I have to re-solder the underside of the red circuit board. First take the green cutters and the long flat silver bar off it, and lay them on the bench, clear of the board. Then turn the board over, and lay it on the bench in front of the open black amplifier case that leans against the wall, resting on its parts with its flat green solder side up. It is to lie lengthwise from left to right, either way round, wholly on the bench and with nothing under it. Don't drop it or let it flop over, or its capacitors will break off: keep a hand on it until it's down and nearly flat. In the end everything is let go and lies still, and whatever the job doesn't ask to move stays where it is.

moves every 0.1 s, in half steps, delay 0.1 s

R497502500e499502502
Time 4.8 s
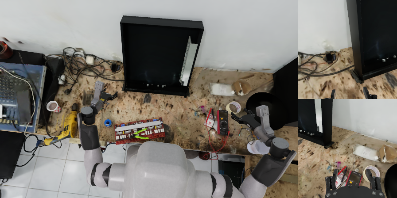C570 R629739318476558578596501529071e616744206 L447770363530558576593500464071e435761237

R489510507499498502500e499504504
R476518514499494504500e497508510
R466528521497492508500e495512516
R455536525497488510500e493518522
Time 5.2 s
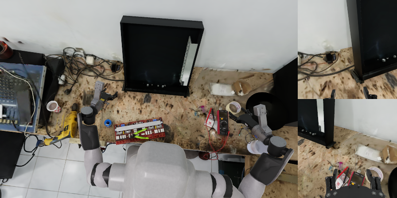C570 R624744321470559575594505533071e615746209 L447770363530558576593500464071e435761237

R440542532497486510500e489520527
R425546538497482510500e487524533
R410548541496478512500e485524539
R393548543496476512500e484524543
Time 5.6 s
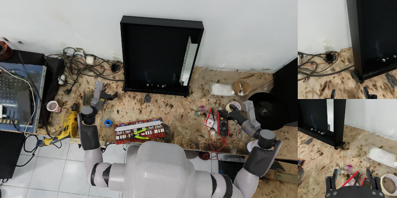C570 R611752328459558570589511543071e613749214 L447770363530558576593500464071e435761237

R380546543497472510500e483524548
R367544540497470510500e481524554
R354540538497466510500e480522558
R343534532498464506500e479520562
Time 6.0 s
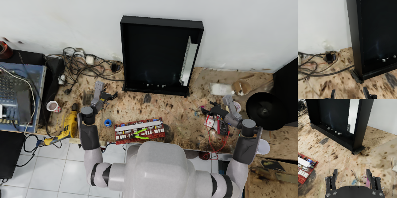C570 R581763336440557556576519562071e609754226 L447770363530558576593500464071e435761237

R336530524499462504500e478518567
R329524514500458503500e477514568
R329522504501456498500e477510571
R331518492502456497500e476504573
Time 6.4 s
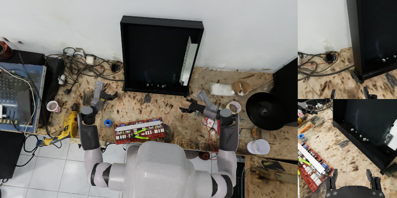C570 R552768338427557539558520579071e606756237 L447770363530558576593500464071e435761237

R335518480502456494500e477500571
R344520472505456491500e476496570
R356518463507456488500e476492570
R369522456508458486500e477490566
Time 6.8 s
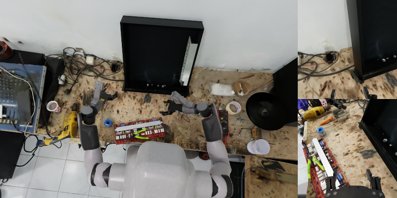C570 R521773332423561517532515593071e601756250 L447770363530558576593500464071e435761237

R386524451508458483500e478486564
R403528449509460482500e479484560
R417528450511464483500e481482554
R431532451508466483500e483482548
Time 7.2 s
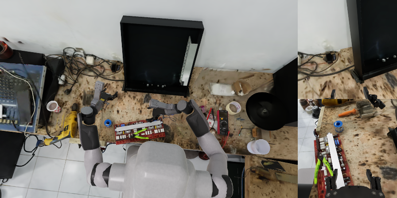C570 R500778322428569500507507600071e597753261 L447770363530558576593500464071e435761237

R446532455508470483500e484482543
R460530461510474485500e488482539
R470526467508478486500e491484531
R481524475507484488500e490486525
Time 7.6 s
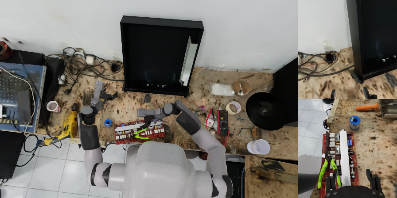C570 R492785314437577492489502599071e594750269 L447770363530558576593500464071e435761237

R488516483505488491500e492490519
R492510491502492494500e496494512
R497504498e498496506
hold
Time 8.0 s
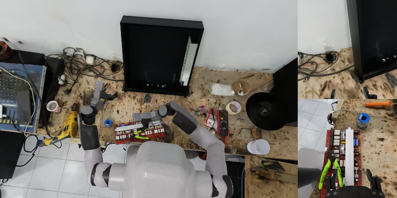C570 R490787311441580490483500599071e593749272 L447770363530558576593500464071e435761237

hold
hold
hold
R494510498500500500472
R487520495500500500472
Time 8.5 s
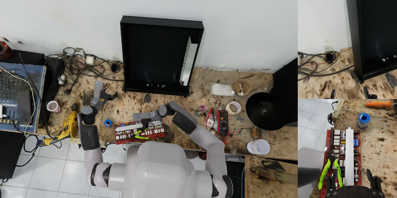C570 R490787312441580490483500599062e593749272 L447770363530558576593500464071e435761237

R485520493500500500481
R485520493e504490511
R484522495e506488512
R490526497
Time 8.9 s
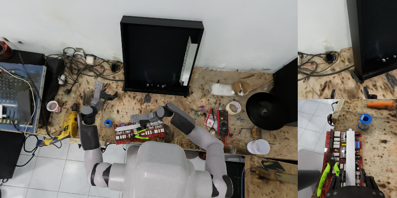C570 R486792310440580490483500599043e592749272 L447770363530558576593500464071e435761237

R488520496
R485520493
R482524494
R485520493
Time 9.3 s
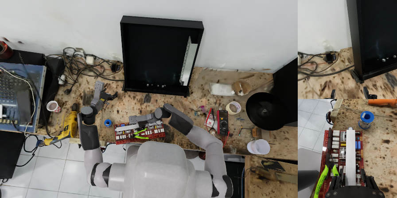C570 R484796310441580490483500599043e591749273 L447770363530558576593500464071e435761237

R489514494
R492510497e502496504
R495506496500502500460e503496505
R502502501500502500460
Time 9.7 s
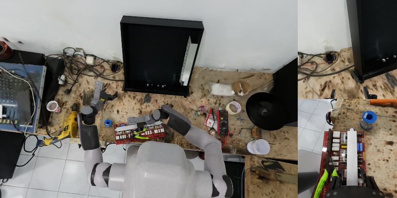C570 R482798309441580490484500599031e589749273 L447770363530558576593500464071e435761237

R502500501500500500470
R499500502500500500475
R499500502500500500475
R500500500500500500475
R500488500
R500476500
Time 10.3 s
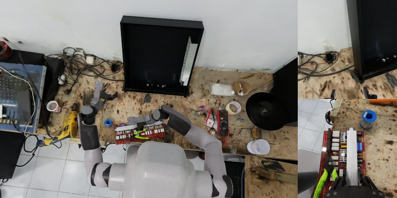C570 R482797309441580490484500599026e590748273 L447770363530558576593500464071e435761237

R499466502
R499466502
R499466502
R499466502
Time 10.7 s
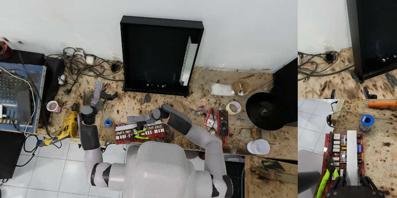C570 R482791309441580490484500599026e590747275 L447770363530558576593500464071e435761237

R499466502
R500474500
R500486500e510488510
R502494501e508490509
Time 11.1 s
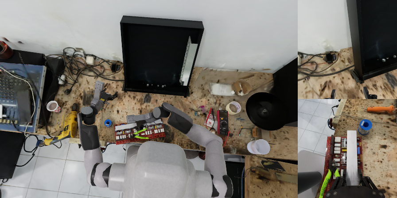C570 R482787309440579490484501599026e591746276 L447770363530558576593500464071e435761237

R502500504
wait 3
R502500501e503500500
R505500504503500502490e510494500
R511502506506500502490e522488502
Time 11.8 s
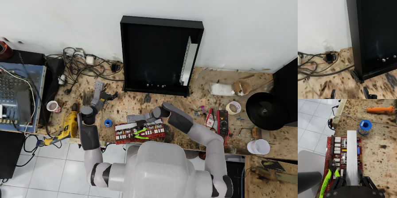C570 R482787309440579491484499599026e592744277 L447770363530558576593500464071e435761237

R518504506507502501490e530482503
R521504509508502503490e539474505
R527504511509504505490e548468504
R535506514509506505490e554462502
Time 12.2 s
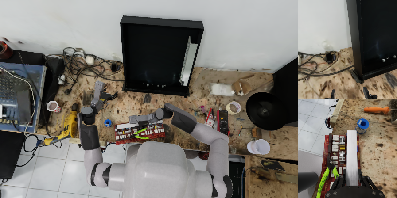C570 R486787311437578496486494599026e599740278 L447770363530558576593500464071e435761237

R540504514508510506490e560458498
R549504518506516505490e563452494
R557502522505520507490e564446489
R563500527504526508490e566442483
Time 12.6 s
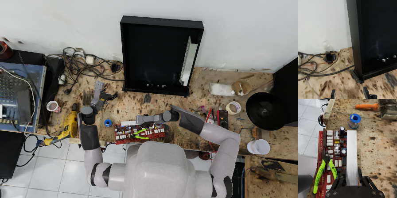C570 R493788315433574506498489599026e611731276 L447770363530558576593500464071e435761237

R575500531501532508490e566440478
R584498535498538506490e563438471
R595498541496546505490e561440464
R605496544496552505490e559440457
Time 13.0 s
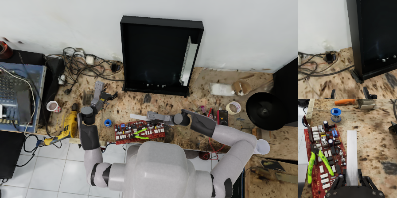C570 R509787322433570525526491596026e623719271 L447770363530558576593500464071e435761237

R619498542496556505490e554442451
R630500541495560503490e549444447
R639504533492564501490e544450443
R644506524491564498490e537454443
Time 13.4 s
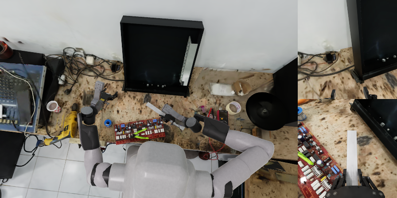C570 R535788331447570548565497576026e633709261 L447770363530558576593500464071e435761237

R642508510491562498490e533460442
R638508499490560497490e527466443
R629510487490558497490e522472446
R616510479490552497490e515476451
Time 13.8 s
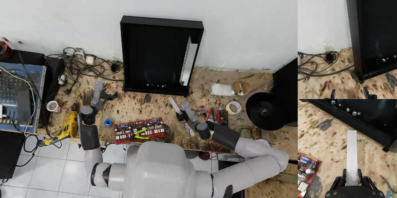C570 R563790331473575561591500541026e638702251 L447770363530558576593500464071e435761237

R598512472490544497490e513482457
R578508475491534498490e510486465
R554506476493524499490e507490472
R532502485497516500490e504494482
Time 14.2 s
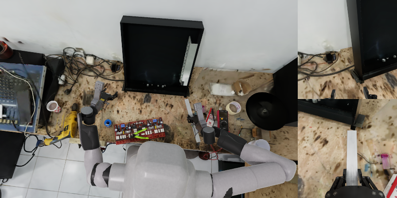C570 R580793326490580560599500516026e640699244 L447770363530558576593500464071e435761237

R512500494500506500490e501498493
hold
hold
hold
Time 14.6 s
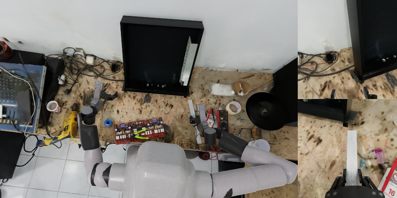C570 R581793325492580560599500513026e641699243 L447770363530558576593500464071e435761237

hold
R498510499
R498522499
R500528497
R500530497
R498532499
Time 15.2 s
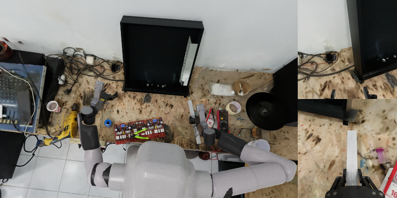C570 R581797326492579561599500513027e640700245 L447770363530558576593500464071e435761237

R500532497
R500528497
R500526497
R500524497
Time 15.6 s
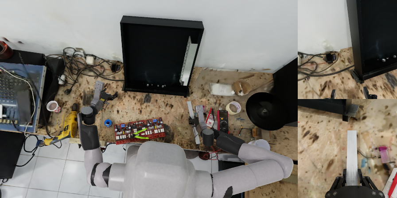C570 R581802326492579561599500513027e639701248 L447770363530558576593500464071e435761237

R498522496
R500516497
R500510497
R500506497
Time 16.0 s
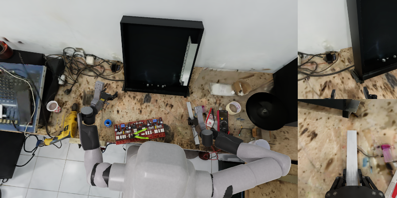C570 R581804326492579560599500513027e639702249 L447770363530558576593500464071e435761237

R498504499500500500515
R500504500500500500515
R501504498500500500513
hold
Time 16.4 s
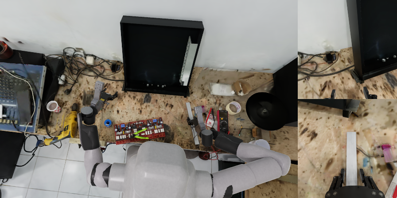C570 R581805326492579560599500514040e639703250 L447770363530558576593500464071e435761237

hold
hold
hold
R500488503
R500476503
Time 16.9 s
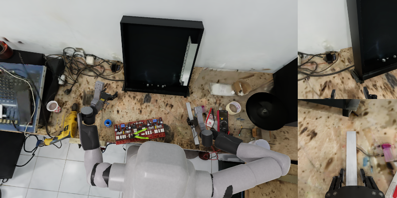C570 R581805325492580560599500514040e639702249 L447770363530558576593500464071e435761237

R499476504
R501474506
R501472506
R499474507
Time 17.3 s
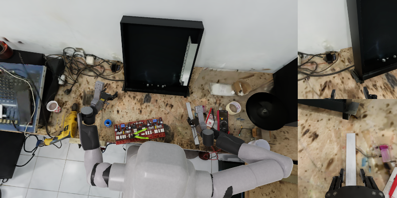C570 R581800326492580560599500514040e640701247 L447770363530558576593500464071e435761237

R499486504
R499496502
hold
hold
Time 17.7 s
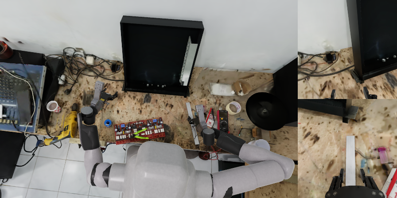C570 R581799326492579560599500513040e640700246 L447770363530558576593500464071e434760236

hold
L510504490500508503500e491496493
L535518462499526507500e465482470
L568538416495552513500e431462446
L596564362486574517500e406438432
L607580312476588517500e396416431
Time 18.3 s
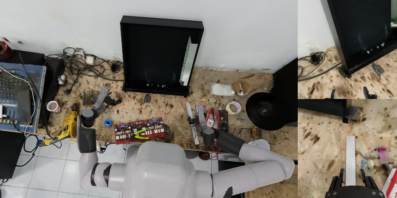C570 R581799326492579560599500514040e640700246 L460776348549562561576504435071e424753229

L603584271469594514500e400404442
L581570261467590507500e412402459
L552550287468574503500e434416477
L523528358476546501500e460444489
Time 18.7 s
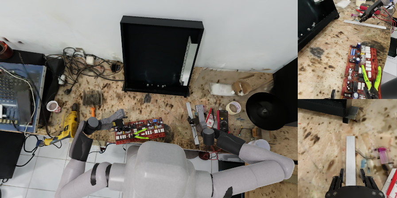C570 R581799326492579560599500514040e640700247 L477789304569572509524490403071e408738220

L508512438489518501500e484476495
L502504484
hold
hold
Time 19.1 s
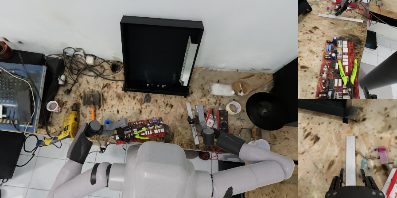C570 R581799326492579560599500514040e640700247 L478790296568573501517485402069e404734220

hold
L511512499502500501492
L523522500502500501492
L538530500502502501494e487496526
L543536503502500504500e487498533
L535534497502502507500
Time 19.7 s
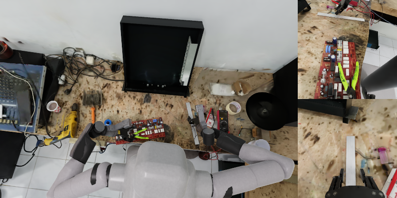C570 R581799326492579560599500514040e640700247 L484796296567574502517487402063e404734222

L531526499503502505500
L523516500
L517508501
L508504503502500501460
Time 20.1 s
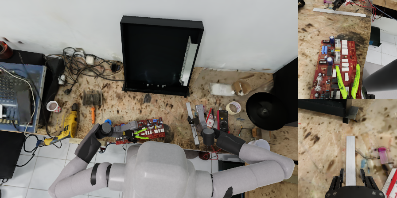C570 R581799326492579560599500514040e640700247 L489800296565576502516489402063e404736225

L503502502502500501460
L502498501500500500460
L502498501500500500460
L502498501500500500460
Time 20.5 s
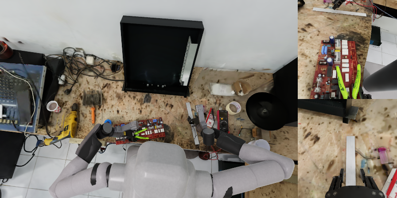C570 R581799326492579560599500514040e640700247 L489800296564577503517489402047e405736225

L502498501500500500460
L502486501
L500474500
L499460502
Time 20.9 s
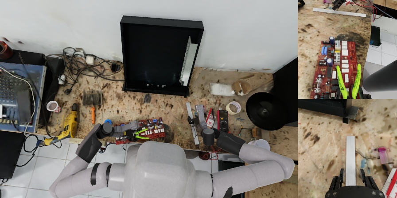C570 R581799326492579560599500514040e640700247 L489797296564576502517489402045e404735225

L499454502
L499470502e485482506
L499490502e489486504
hold
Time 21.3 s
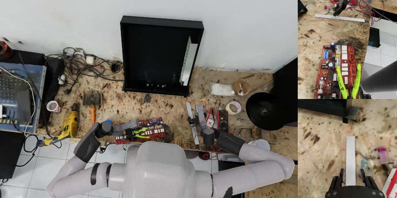C570 R581799326492579560599500514040e640700247 L489792296564577503517490402045e402734226

hold
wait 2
L493486505500496500490
L487472513501494498490
L470474535504486501490
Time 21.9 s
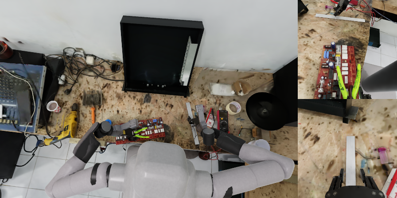C570 R581799326492579560599500514040e640700247 L488789297565576504518489402045e402733225

L453484550508478503490
L457490545506480502490
L457496545504478501490
L451500553506476502490
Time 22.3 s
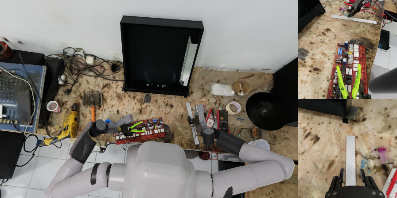C570 R581799326492579560599500514040e640700247 L479787307562577518534495406045e403733222

L446500559506472502490e509506489
L466500537503482502490
L466500534503484502490
L456500547506478502490
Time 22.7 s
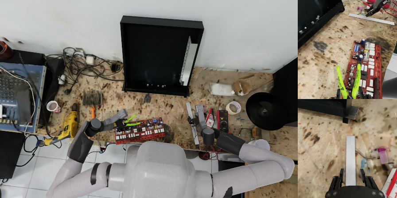C570 R581799326492579560599500514040e640700247 L471787316557577528547498412045e404734221

L446500559508472503490
L466498537504482501490
L466496537504484501490
L453498550506478502490
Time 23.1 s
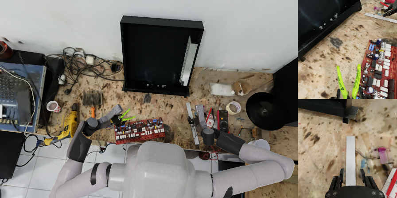C570 R581799326492579560599500514040e640700247 L463787324551577539559502419045e407737220

L445498561508472503490
L466498537504482501490
L466500537504484501490
L455502548506478502490
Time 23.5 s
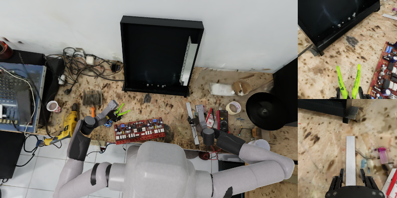C570 R581799326492579560599500514040e640700247 L457787332545576547568505427045e409740221

L446504559509472502490
L469502537506484499490
L473518532503486500490
L464532540504480501490
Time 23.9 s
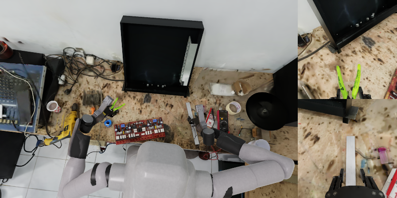C570 R581799326492579560599500514040e640700247 L447790342536574557579509439045e413744223

L468530534504482501490
L485534519503490500490
L492546514
L495550506
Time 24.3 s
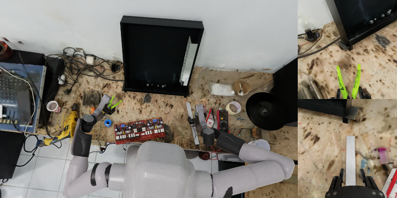C570 R581799326492579560599500514040e640700247 L444797345532573560582511444045e415747224

L498542503
L500528500
L500520500
L499510502500498500515
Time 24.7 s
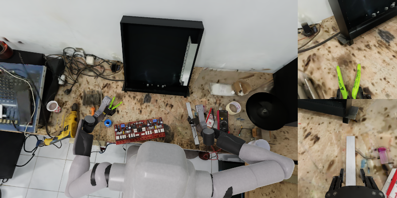C570 R581799326492579560599500514040e640700247 L444803345532573560582510444045e417748224

L499504502500498500515
L502500501500498500514
hold
hold
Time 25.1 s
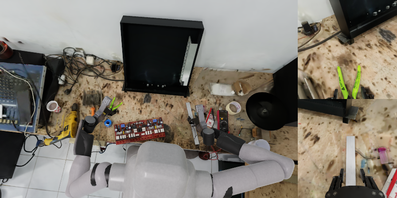C570 R581799326492579560599500514040e640700247 L444803346531573561583510445059e417749224

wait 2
L507472498
L515444494
L517428495
L515428494
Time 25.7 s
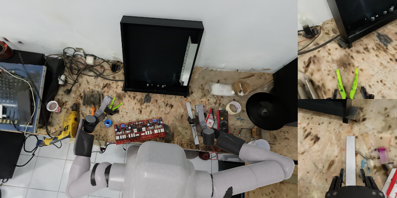C570 R581799326492579560599500514040e640700247 L446795345531573560583510445059e417748224

L508456496
L501484498
hold
hold
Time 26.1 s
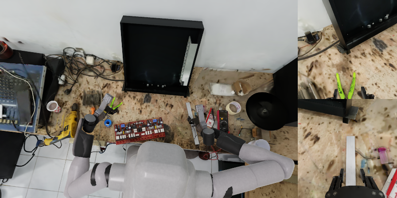C570 R581799326492579560599500514040e640700247 L447790344531573561583510445059e416747224

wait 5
L506498502500502500500e498500503
L523492506501506498500e497500510
L550486514502512497500e494502523
L576478516502516494500e493504535
L595472518503522492500e491502547
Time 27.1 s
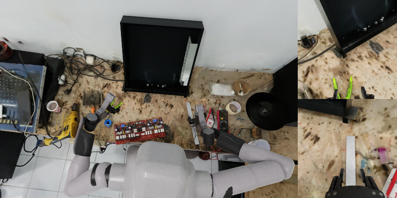C570 R581799326492579560599500514040e640700247 L458787346538572558578508438059e414747229

L609466517505526494500e490500555
L618464508504530495500e488496564
L624462501504532498500e485492572
L621464491503534500500e484486576
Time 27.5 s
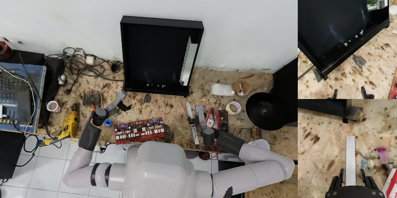C570 R581799326492579560599500514040e640700247 L478781347550569552566507426059e412747240

L616468479500536503500e484478579
L603474469501536506500e481472579
L589484461500536510500e481464576
L571496454497534513500e482456575
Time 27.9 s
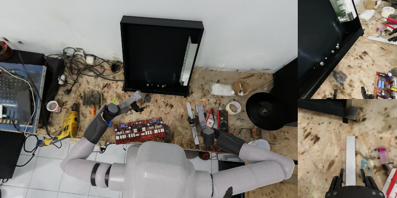C570 R581799326492579560599500514040e640700247 L501776340560572535543508410059e408740256

L551504451496530518500e481450569
L528512451494526521500e482446562
L508520451493524522500e481442554
L489524456494520523500e480440545
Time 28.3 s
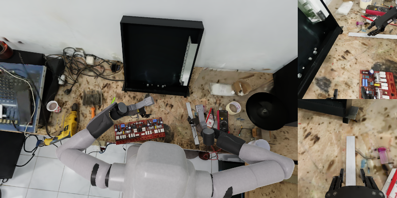C570 R581799326492579560599500514040e640700247 L507779330556580522527508404059e405731266

L474528459493516525500e482440536
L461530462492510524500e482440529
L452528467492506524500e484444520
L445526472493504522500e485448513
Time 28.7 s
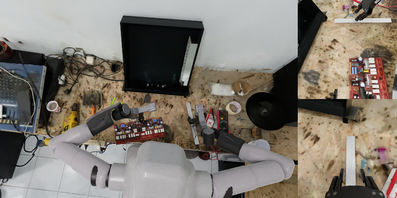C570 R581799326492579560599500514040e640700247 L500785322543589512518505402059e401720272

L449520475492504519500e487452510
L449518481492500517500e488458506
L455514483493498515500e490466503
L461512488496498512500e492474501
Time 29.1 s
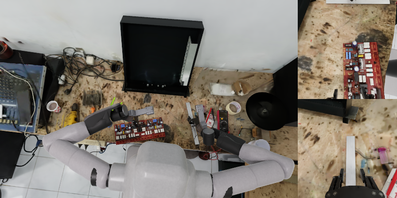C570 R581799326492579560599500514040e640700247 L490789317533594507517501402059e399712274

L472508491497500508500e494480501
L482504496e497488500
L493502499e499496502
hold
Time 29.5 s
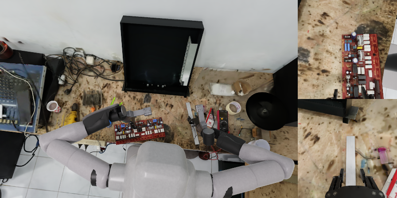C570 R581799326492579560599500514040e640700247 L486790316530595505518500402059e398709273

hold
hold
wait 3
L503508500499500502470
L504516501499500502470
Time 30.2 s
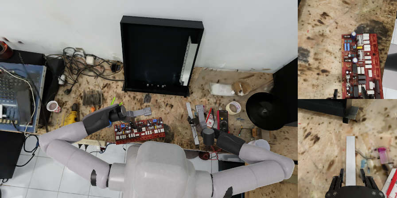C570 R581799326492579560599500514040e640700247 L487790316529595505517500402050e398710274

L509526502500500500480
L510532500
L512536497
L512536497
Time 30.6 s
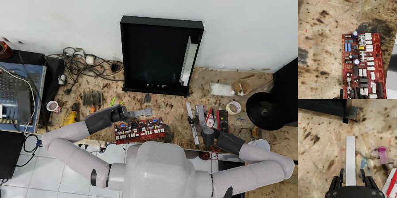C570 R581799326492579560599500514040e640700247 L488796316529595506518500402030e400712275

L511532499
L508530499e512504517
L508520499e509500515
L504512501
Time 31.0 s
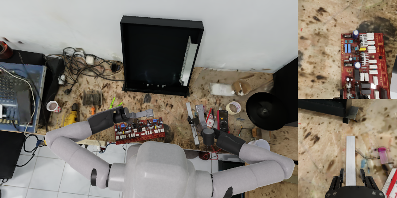C570 R581799326492579560599500514040e640700247 L490801316529595505517500402030e401714277

L504504501500500500470
L501502498500500500469
L501502498500500500482
L501502498500500500488
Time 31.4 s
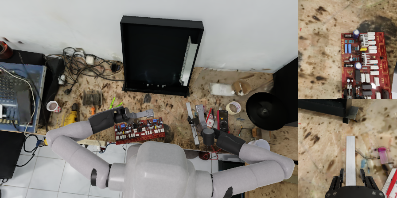C570 R581799326492579560599500514040e640700247 L490802316529595505517500402013e402713278

L501502498500500500488
L501502498500500500488
L501494498
L501486498
L501478498
L503470502
L503476505
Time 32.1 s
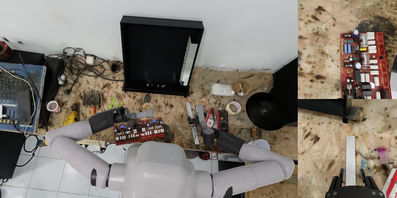C570 R581799326492579560599500514040e640700247 L490799315529596505518500402013e401713278

L503486505e501490506
L505492504e502492507
L505494504
L505496504
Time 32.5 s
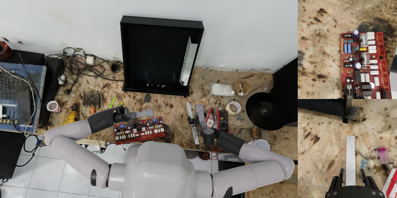C570 R581799326492579560599500514040e640700247 L490798316529596505518500402013e401711278

L504496501
L504496501
L503496502
hold
hold
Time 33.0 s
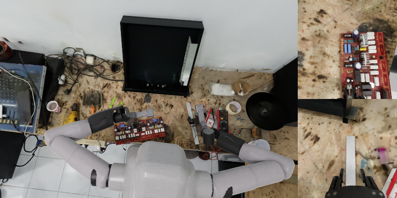C570 R581799326492579560599500514040e640700247 L490797316529595505517500402013e402712278

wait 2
L507494501499492502490
L513490500497484500490
L523484500494476498490
L524482501488468496490
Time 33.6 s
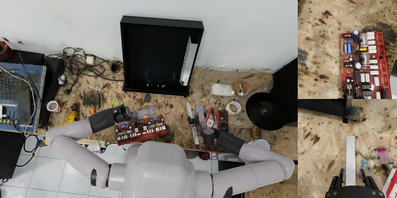C570 R581799326492579560599500514040e640700247 L492795317528596506529498404013e403714279

L525480507483468492490e514516511
L520484510481470492490e512504514
L511486521482470491490
L510486523481470488490
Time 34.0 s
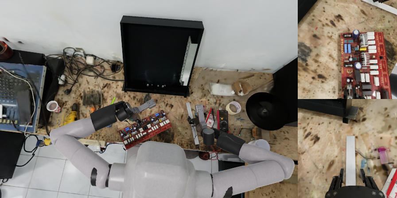C570 R581799326492579560599500514040e640700247 L497791319535594500551481416013e405717280

L506488522481470488490
L505490519481470488490e495480506
L502490517481470485490e490470503
L494492518484470488490
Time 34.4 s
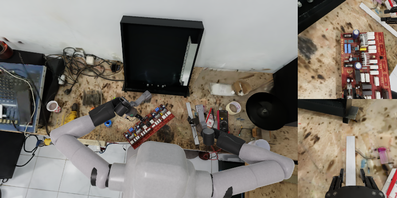C570 R581799326492579560599500514040e640700247 L499788322545589496564464432013e404716280

L492496514485468486490
L496496505484470482490
L495496503484470482490
L496496502486470482490e480484474
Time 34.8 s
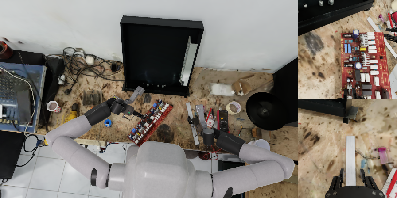C570 R581799326492579560599500514040e640700247 L499787323556583497571451449013e401713277

L496498499488470480490e479482471
L495500493488470480490
L497502495488470480490
L496502492489472479490
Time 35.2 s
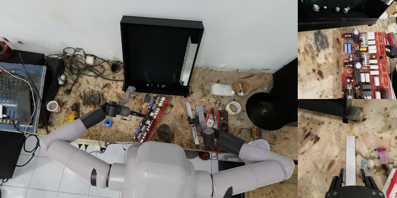C570 R581799326492579560599500514040e640700247 L499786325567574505571437470013e397711271

L498502493490472477490
L497504490490470477490
L499506489493470477490
L499506489493472477490
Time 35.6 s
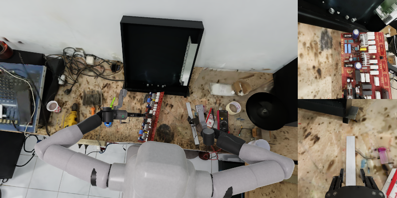C570 R581799326492579560599500514040e640700247 L499785325577562518564424487013e394710265

L499504489494472478490
L499504492496472476490
L501504488497472475490
L500506487499472476490
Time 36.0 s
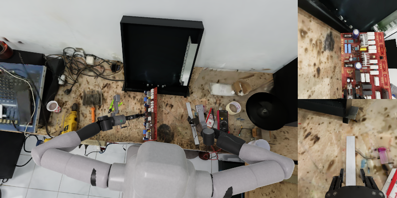C570 R581799326492579560599500514040e640700247 L499785326581548534551414501013e393710260

L500506487500472477490
L501504488500472477490
L503504490501472476490
L507502491504474475490
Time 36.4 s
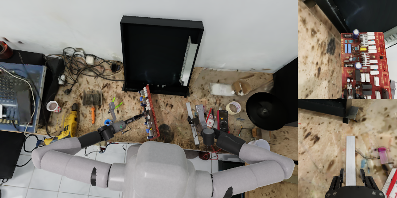C570 R581799326492579560599500514040e640700247 L498784327577531555533406508013e393713258

L507504495506474477490
L504504501507472478490
L507504508506472479490
L508504509506474482490
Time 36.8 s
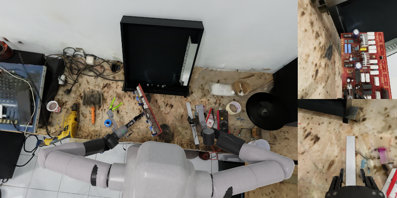C570 R581799326492579560599500514040e640700247 L498785329569519570518402508013e396720257

L508502506505484487490e516546482
L508500506503488492490e514538478
L503498510504486495490
L505498509504484495490
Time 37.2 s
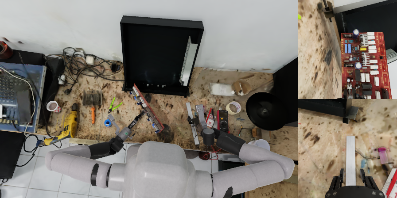C570 R581799326492579560599500514040e640700247 L498785332559512580512401507013e400729255

L505496509505484494490
L507496508504490495490
L505496504502488497490e517532472
L502496504502484497490e520538465
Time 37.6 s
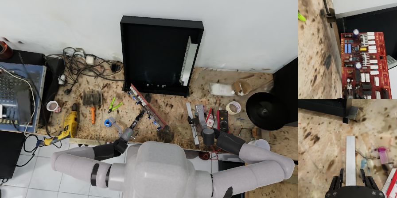C570 R581799326492579560599500514040e640700247 L499785334552510585510401505013e402734254

L504498498501488496490
L505498497
L504496498
L503494500
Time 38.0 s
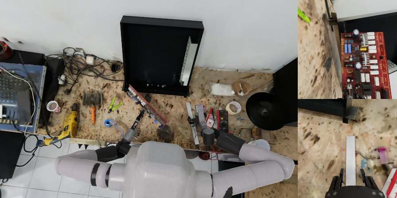C570 R581799326492579560599500514040e640700247 L499785334548509587508400506013e404737250

L504496498
L504494498
L502496497
L501496498
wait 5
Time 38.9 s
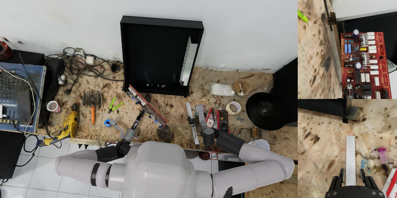C570 R581799326492580560599500514040e639700249 L499785333548509587507400506013e404737250

R487492513499498502500e497500510
R453468544499490502500e489500540
R399428584499478502500e477498578
R346386603499466504500e458490609
R301348595499456507500e441478624
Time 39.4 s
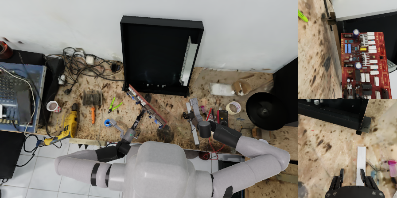C570 R558784339480582553595503530040e633698263 L499785333548509587507400506013e404737250

R277322561499448507500e424464626
R271312516502444507500e416454614
R293326475501444506500e416450594
R338360454500452503500e426456569
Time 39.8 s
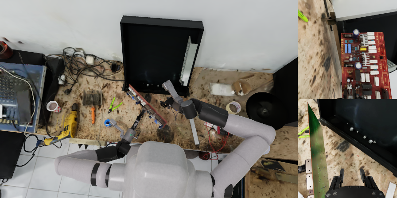C570 R517751339459583539577509563040e620692282 L499785333548509587507400506013e404737250

R400410465502470501500e451472540
R460460486502488501500e479488517
R493490499
hold
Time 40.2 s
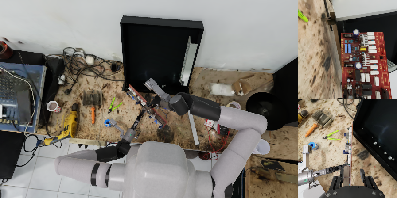C570 R508743336455582535571509570040e614689287 L499785333548509587507400506013e404737250

hold
hold
R496510505500500500485
R493522509500500500485
R489532507500500500489
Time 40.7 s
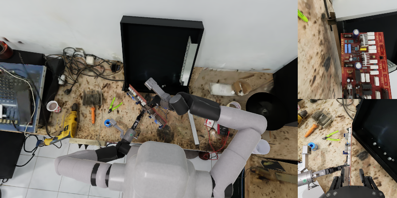C570 R507745337455582536571508570027e613690288 L499785333548509587507400506013e404737250

R493524502
R492522501
R491524505
R489528504
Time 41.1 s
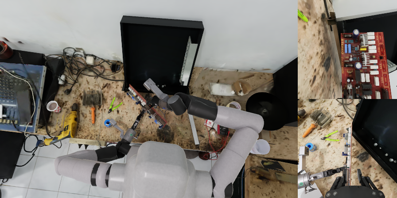C570 R506750338455582536571508570025e612692289 L499785333548509587507400506013e404737250

R492524504
R492522504
R493520502
R493518502
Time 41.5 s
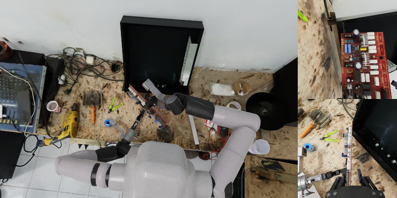C570 R504753339455582536571508570025e610694290 L499785333548509587507400506013e404737250

R493516502
R495516503
R494516501
R496514502
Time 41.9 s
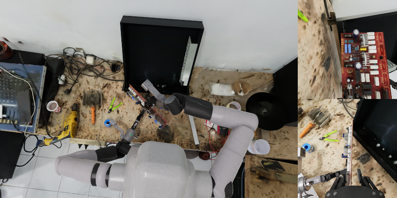C570 R503755340455582536571508570025e609695291 L499785333548509587507400506013e404737250

R494512501
R496510502
R497510500
R497510500
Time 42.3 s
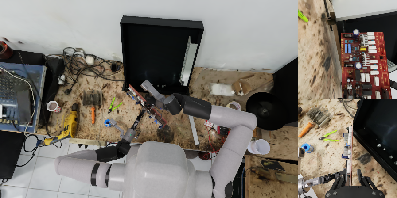C570 R503757340455582536571508570025e608696291 L499785333548508587507400506013e404737250

R497510500
R496510502
R496512502
R496512499
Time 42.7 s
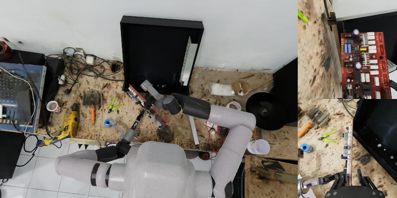C570 R502758341455582536571508570025e608696292 L499785333548508587507400506013e404737250

R496512499
R496510502
R497508500
R498506499498500499476
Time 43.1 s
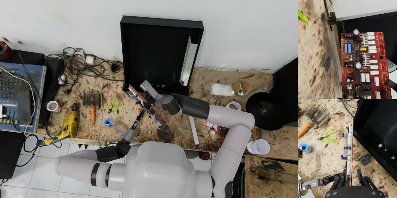C570 R502760341455582536571508570025e607697292 L499785333548508587507400506013e404737250

R498504499498500499476
R500502500500500500486
hold
hold
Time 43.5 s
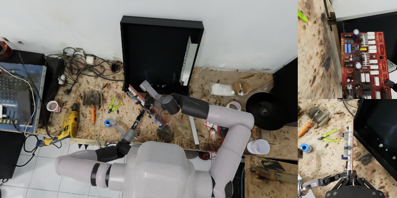C570 R501760341455582535571508570003e607697292 L499785333548508587507400506013e404737250

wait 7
L500500500500500500516
L500500500500500500516
L500502500500500500513
R497494500 L500506500
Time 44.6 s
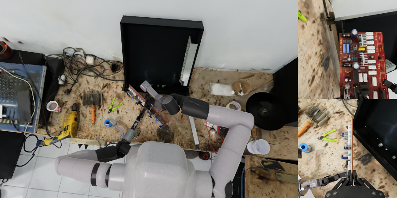C570 R502761341456582535571508570003e607697292 L499784333548508587507400505027e404737250

R497494500 L498506499
R497494500 L498506499
R497494500 L498504499
R497494500 L489504489
R497496500 L480502480
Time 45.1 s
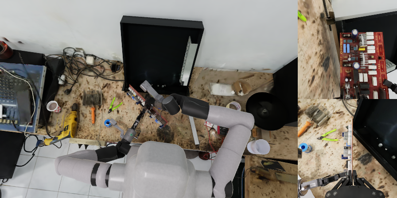C570 R502761341456582536571508570003e607697292 L499784333548508587507400505027e403736250

L459498468499504502500
L444492461
L431488471499510502500e455430470
L431486481497514500500e459422475
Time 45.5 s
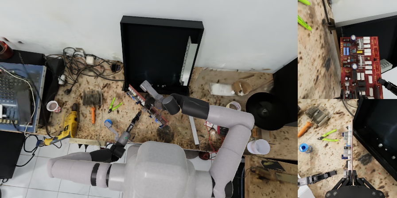C570 R502760341456582536571508570003e607697292 L490782327552508585507400505027e397727247

L426484490499512502500
L430484489499512502500
L430482489500514503500
L433486491500514503500
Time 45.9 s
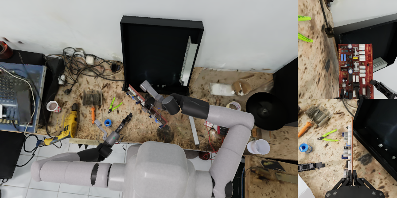C570 R502760341455582536571508570003e607697292 L476778325560507580507400504027e391712246

L448492495499510504500
L457494497498506503500
L464492494499506502500
L468494495
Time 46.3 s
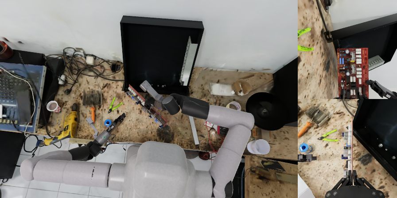C570 R502760341455582536571508570003e607697292 L467775324565508576508400504027e389702247

L472496496500504500500
L478498496
L481500498499504502500
L485500496
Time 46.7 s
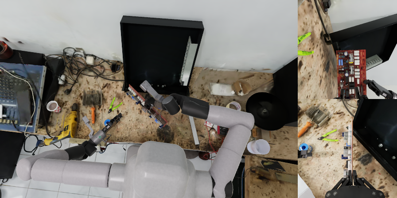C570 R502760341455582536571508570003e607697292 L463774324567508574508400503027e389698248

L484498498
L488500499
L490502497499502502500
L490500497
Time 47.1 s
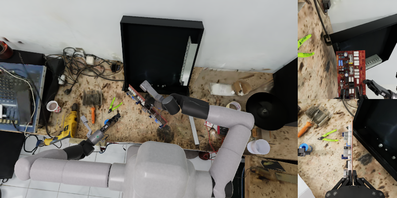C570 R502760341455582536571508570003e607697292 L461774324568508573508400503027e389696248

L492500497
L497502498
L498502499
L498502499
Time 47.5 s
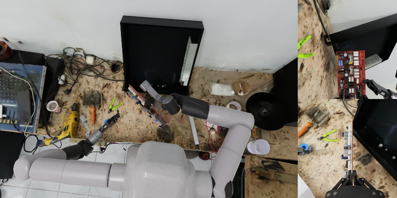C570 R501760341455582535570508571002e607697292 L460774323568509573509400504027e389695248

L498502499
L498502499
L500502497
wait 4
R500506500501492498499
R501510498502484497499
R507518495507478491499
R512522491514474485499
R514522488521476483499
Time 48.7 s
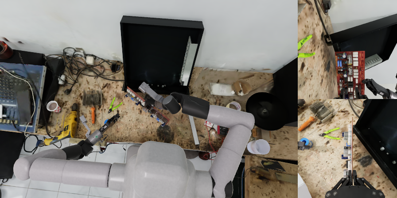C570 R502763341455582535558497581002e607697292 L460774323568509573509400504027e389695248

R514522485524478483499
R512522484524478483499
R512522484525478484499
R512524484527478485499
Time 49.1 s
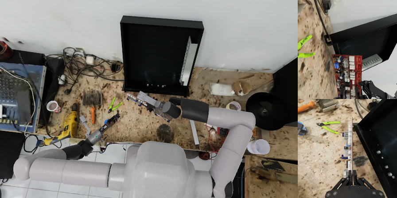C570 R504767339458580544543475587003e608695291 L460774323568509573509400504027e389695248

R512526484525478487499
R514528483525478487499
R514528485527480488499
R510520487516488492499
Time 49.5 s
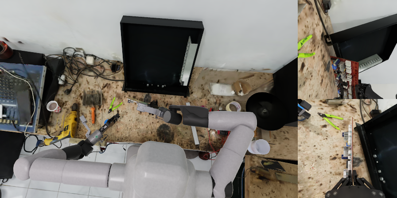C570 R506771336457574551528457586003e610695291 L460774323568509573509400504027e389695248

R510520490517488495499
R512522491525484494499
R513522490518490494499
R511524486518490494499
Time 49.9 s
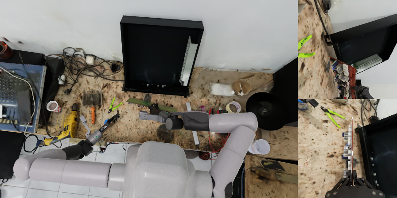C570 R508774335456569557520446582003e610696290 L460774323568509573509400504027e389695248

R509522489528488494499
R508522486519490495499
R508526483515492497499
R509524489524492496499
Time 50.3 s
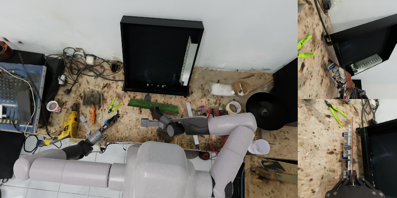C570 R509777334453559565512431571003e610698290 L460774323568509573509400504027e389695248

R510528487521492496499
R507530485518494496499
R508524493521496496499
R507526491521496496499
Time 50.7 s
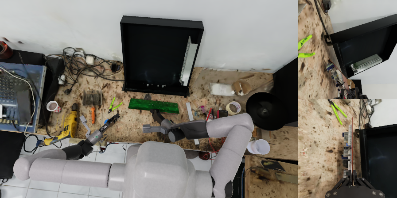C570 R510782333451550572507421560003e609703290 L460774323568509573509400504027e389695248

R506522492515496497499e502538491
R506520492512498497499e504542488
R507518495514502498499
R505518497517500498499
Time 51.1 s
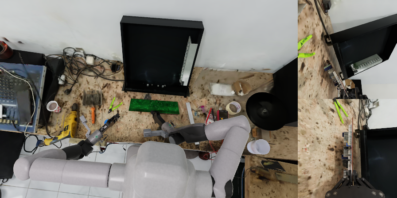C570 R511785332451543576505415552003e609710289 L460774323568509573509400504027e389695248

R502518494514498498499
R504516495514500498499e500538487
R501510496511500499499e507534485
R502510497508502499499
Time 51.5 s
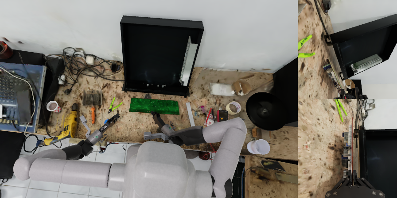C570 R511788331451538579504411545003e608715288 L460774323568509573509400504027e389695248

R503508500508500499499
R501506498511500499499
R500506497511500499499e501528486
R499508494511500499499e502532484
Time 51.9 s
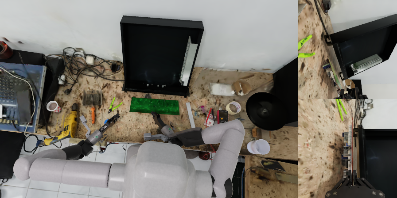C570 R511789331451532581503408539003e608719286 L460774323568509573509400504027e389695248

R502510497510500500499
R504510498510500500499
R500506497510500500499
R498506496511500499499
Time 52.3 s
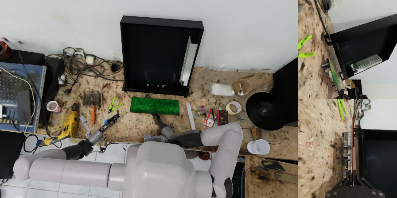C570 R512791332452527583503406533003e607724285 L460774323568509573509400504027e389695248

R498506496511500499499
R501508496511500499499e501528483
R501508496511498499499e502528481
R502506497
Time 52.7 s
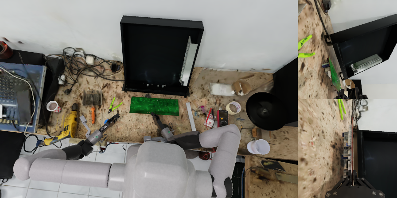C570 R512792331451522584502404527003e606727283 L460774323568509573509400504027e389695248

R502502497
hold
hold
hold
hold
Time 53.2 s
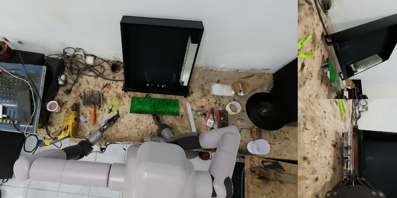C570 R512793331451522585502404526003e606728282 L460774323568509573509400504027e389695248

hold
hold
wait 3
R500504497494500501514
R498506496490500500510
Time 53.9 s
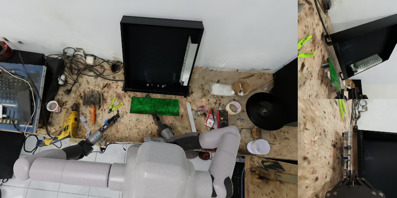C570 R511792331451523584502404527008e607728282 L460774323568509573509400504027e389695248

R499510494486500502515
R502514494486502502508
R502514494484502500513
R502514494484500500509
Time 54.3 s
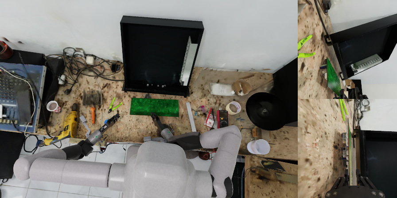C570 R511794329451529582504407535024e608727282 L460774323568509573509400504027e389695248

R502512494487500500513
R502514494487500500509e511500493
R502516491484500500513e512500491
R502514491484502500509
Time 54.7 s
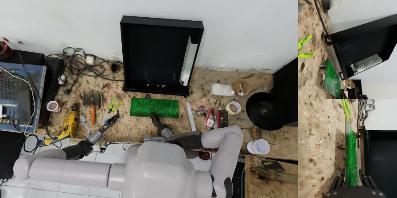C570 R511795329451534580504409542037e609726282 L460774323568509573509400504027e389695248

R502514491484502500513
R501512493484500500509
R504510482490500500505
R505504474
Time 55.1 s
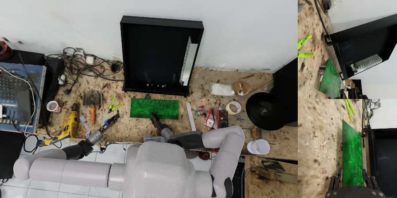C570 R511796327451540577505413548050e611725281 L460774323568509573509400504027e389695248

R507508468
R511502470
R514496473
R513494477
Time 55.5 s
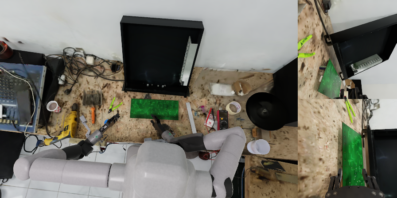C570 R513793322451540577505413548050e613724280 L460774323568509573509400504027e389695248

R514490483
R515488484
R514484485
R515484484
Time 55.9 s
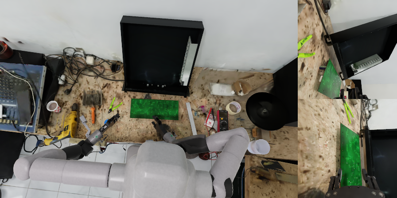C570 R515789319451540577505413548050e616722278 L460774323568509573509400504027e389695248

R510494490e515496487
R511496489e517496485
R514492485
R510498487
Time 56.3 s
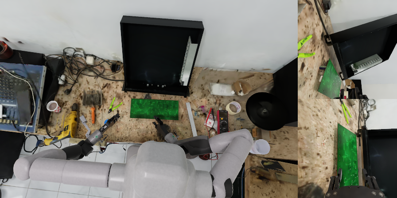C570 R516785318451540577505412548050e618721277 L460774323568509573509400504027e389695248

R505506494
R504512495
R504510495
R504510495
R504512495
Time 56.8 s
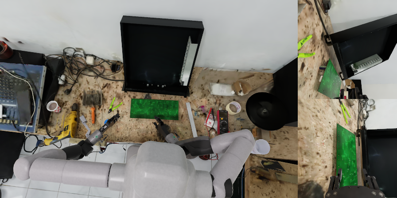C570 R517786317451540577505413549050e619720276 L460774323568509573509400504027e389695248

R502508497
R501506498
hold
hold
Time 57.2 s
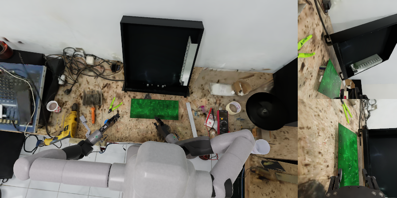C570 R517786317451541577505413549050e619720276 L460774323568509573509400504027e389695248

hold
hold
hold
hold
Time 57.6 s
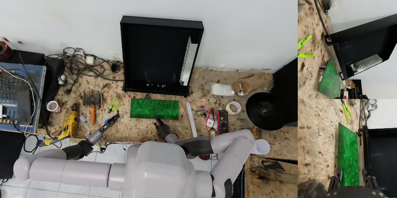C570 R517786317451541577504413549050e619720276 L460774323568509573509400504027e389695248

hold
hold
hold
hold
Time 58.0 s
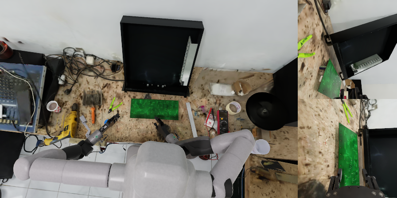C570 R517787317451541577504413550050e619720276 L460774323568509573509400504027e389695248

hold
hold
hold
hold
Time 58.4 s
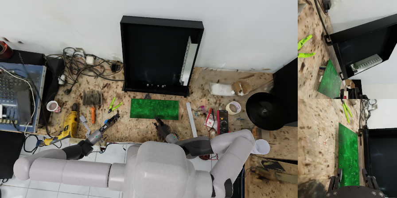C570 R517787317451541577504413550050e619720276 L460774323568509573509400504027e389695248

done
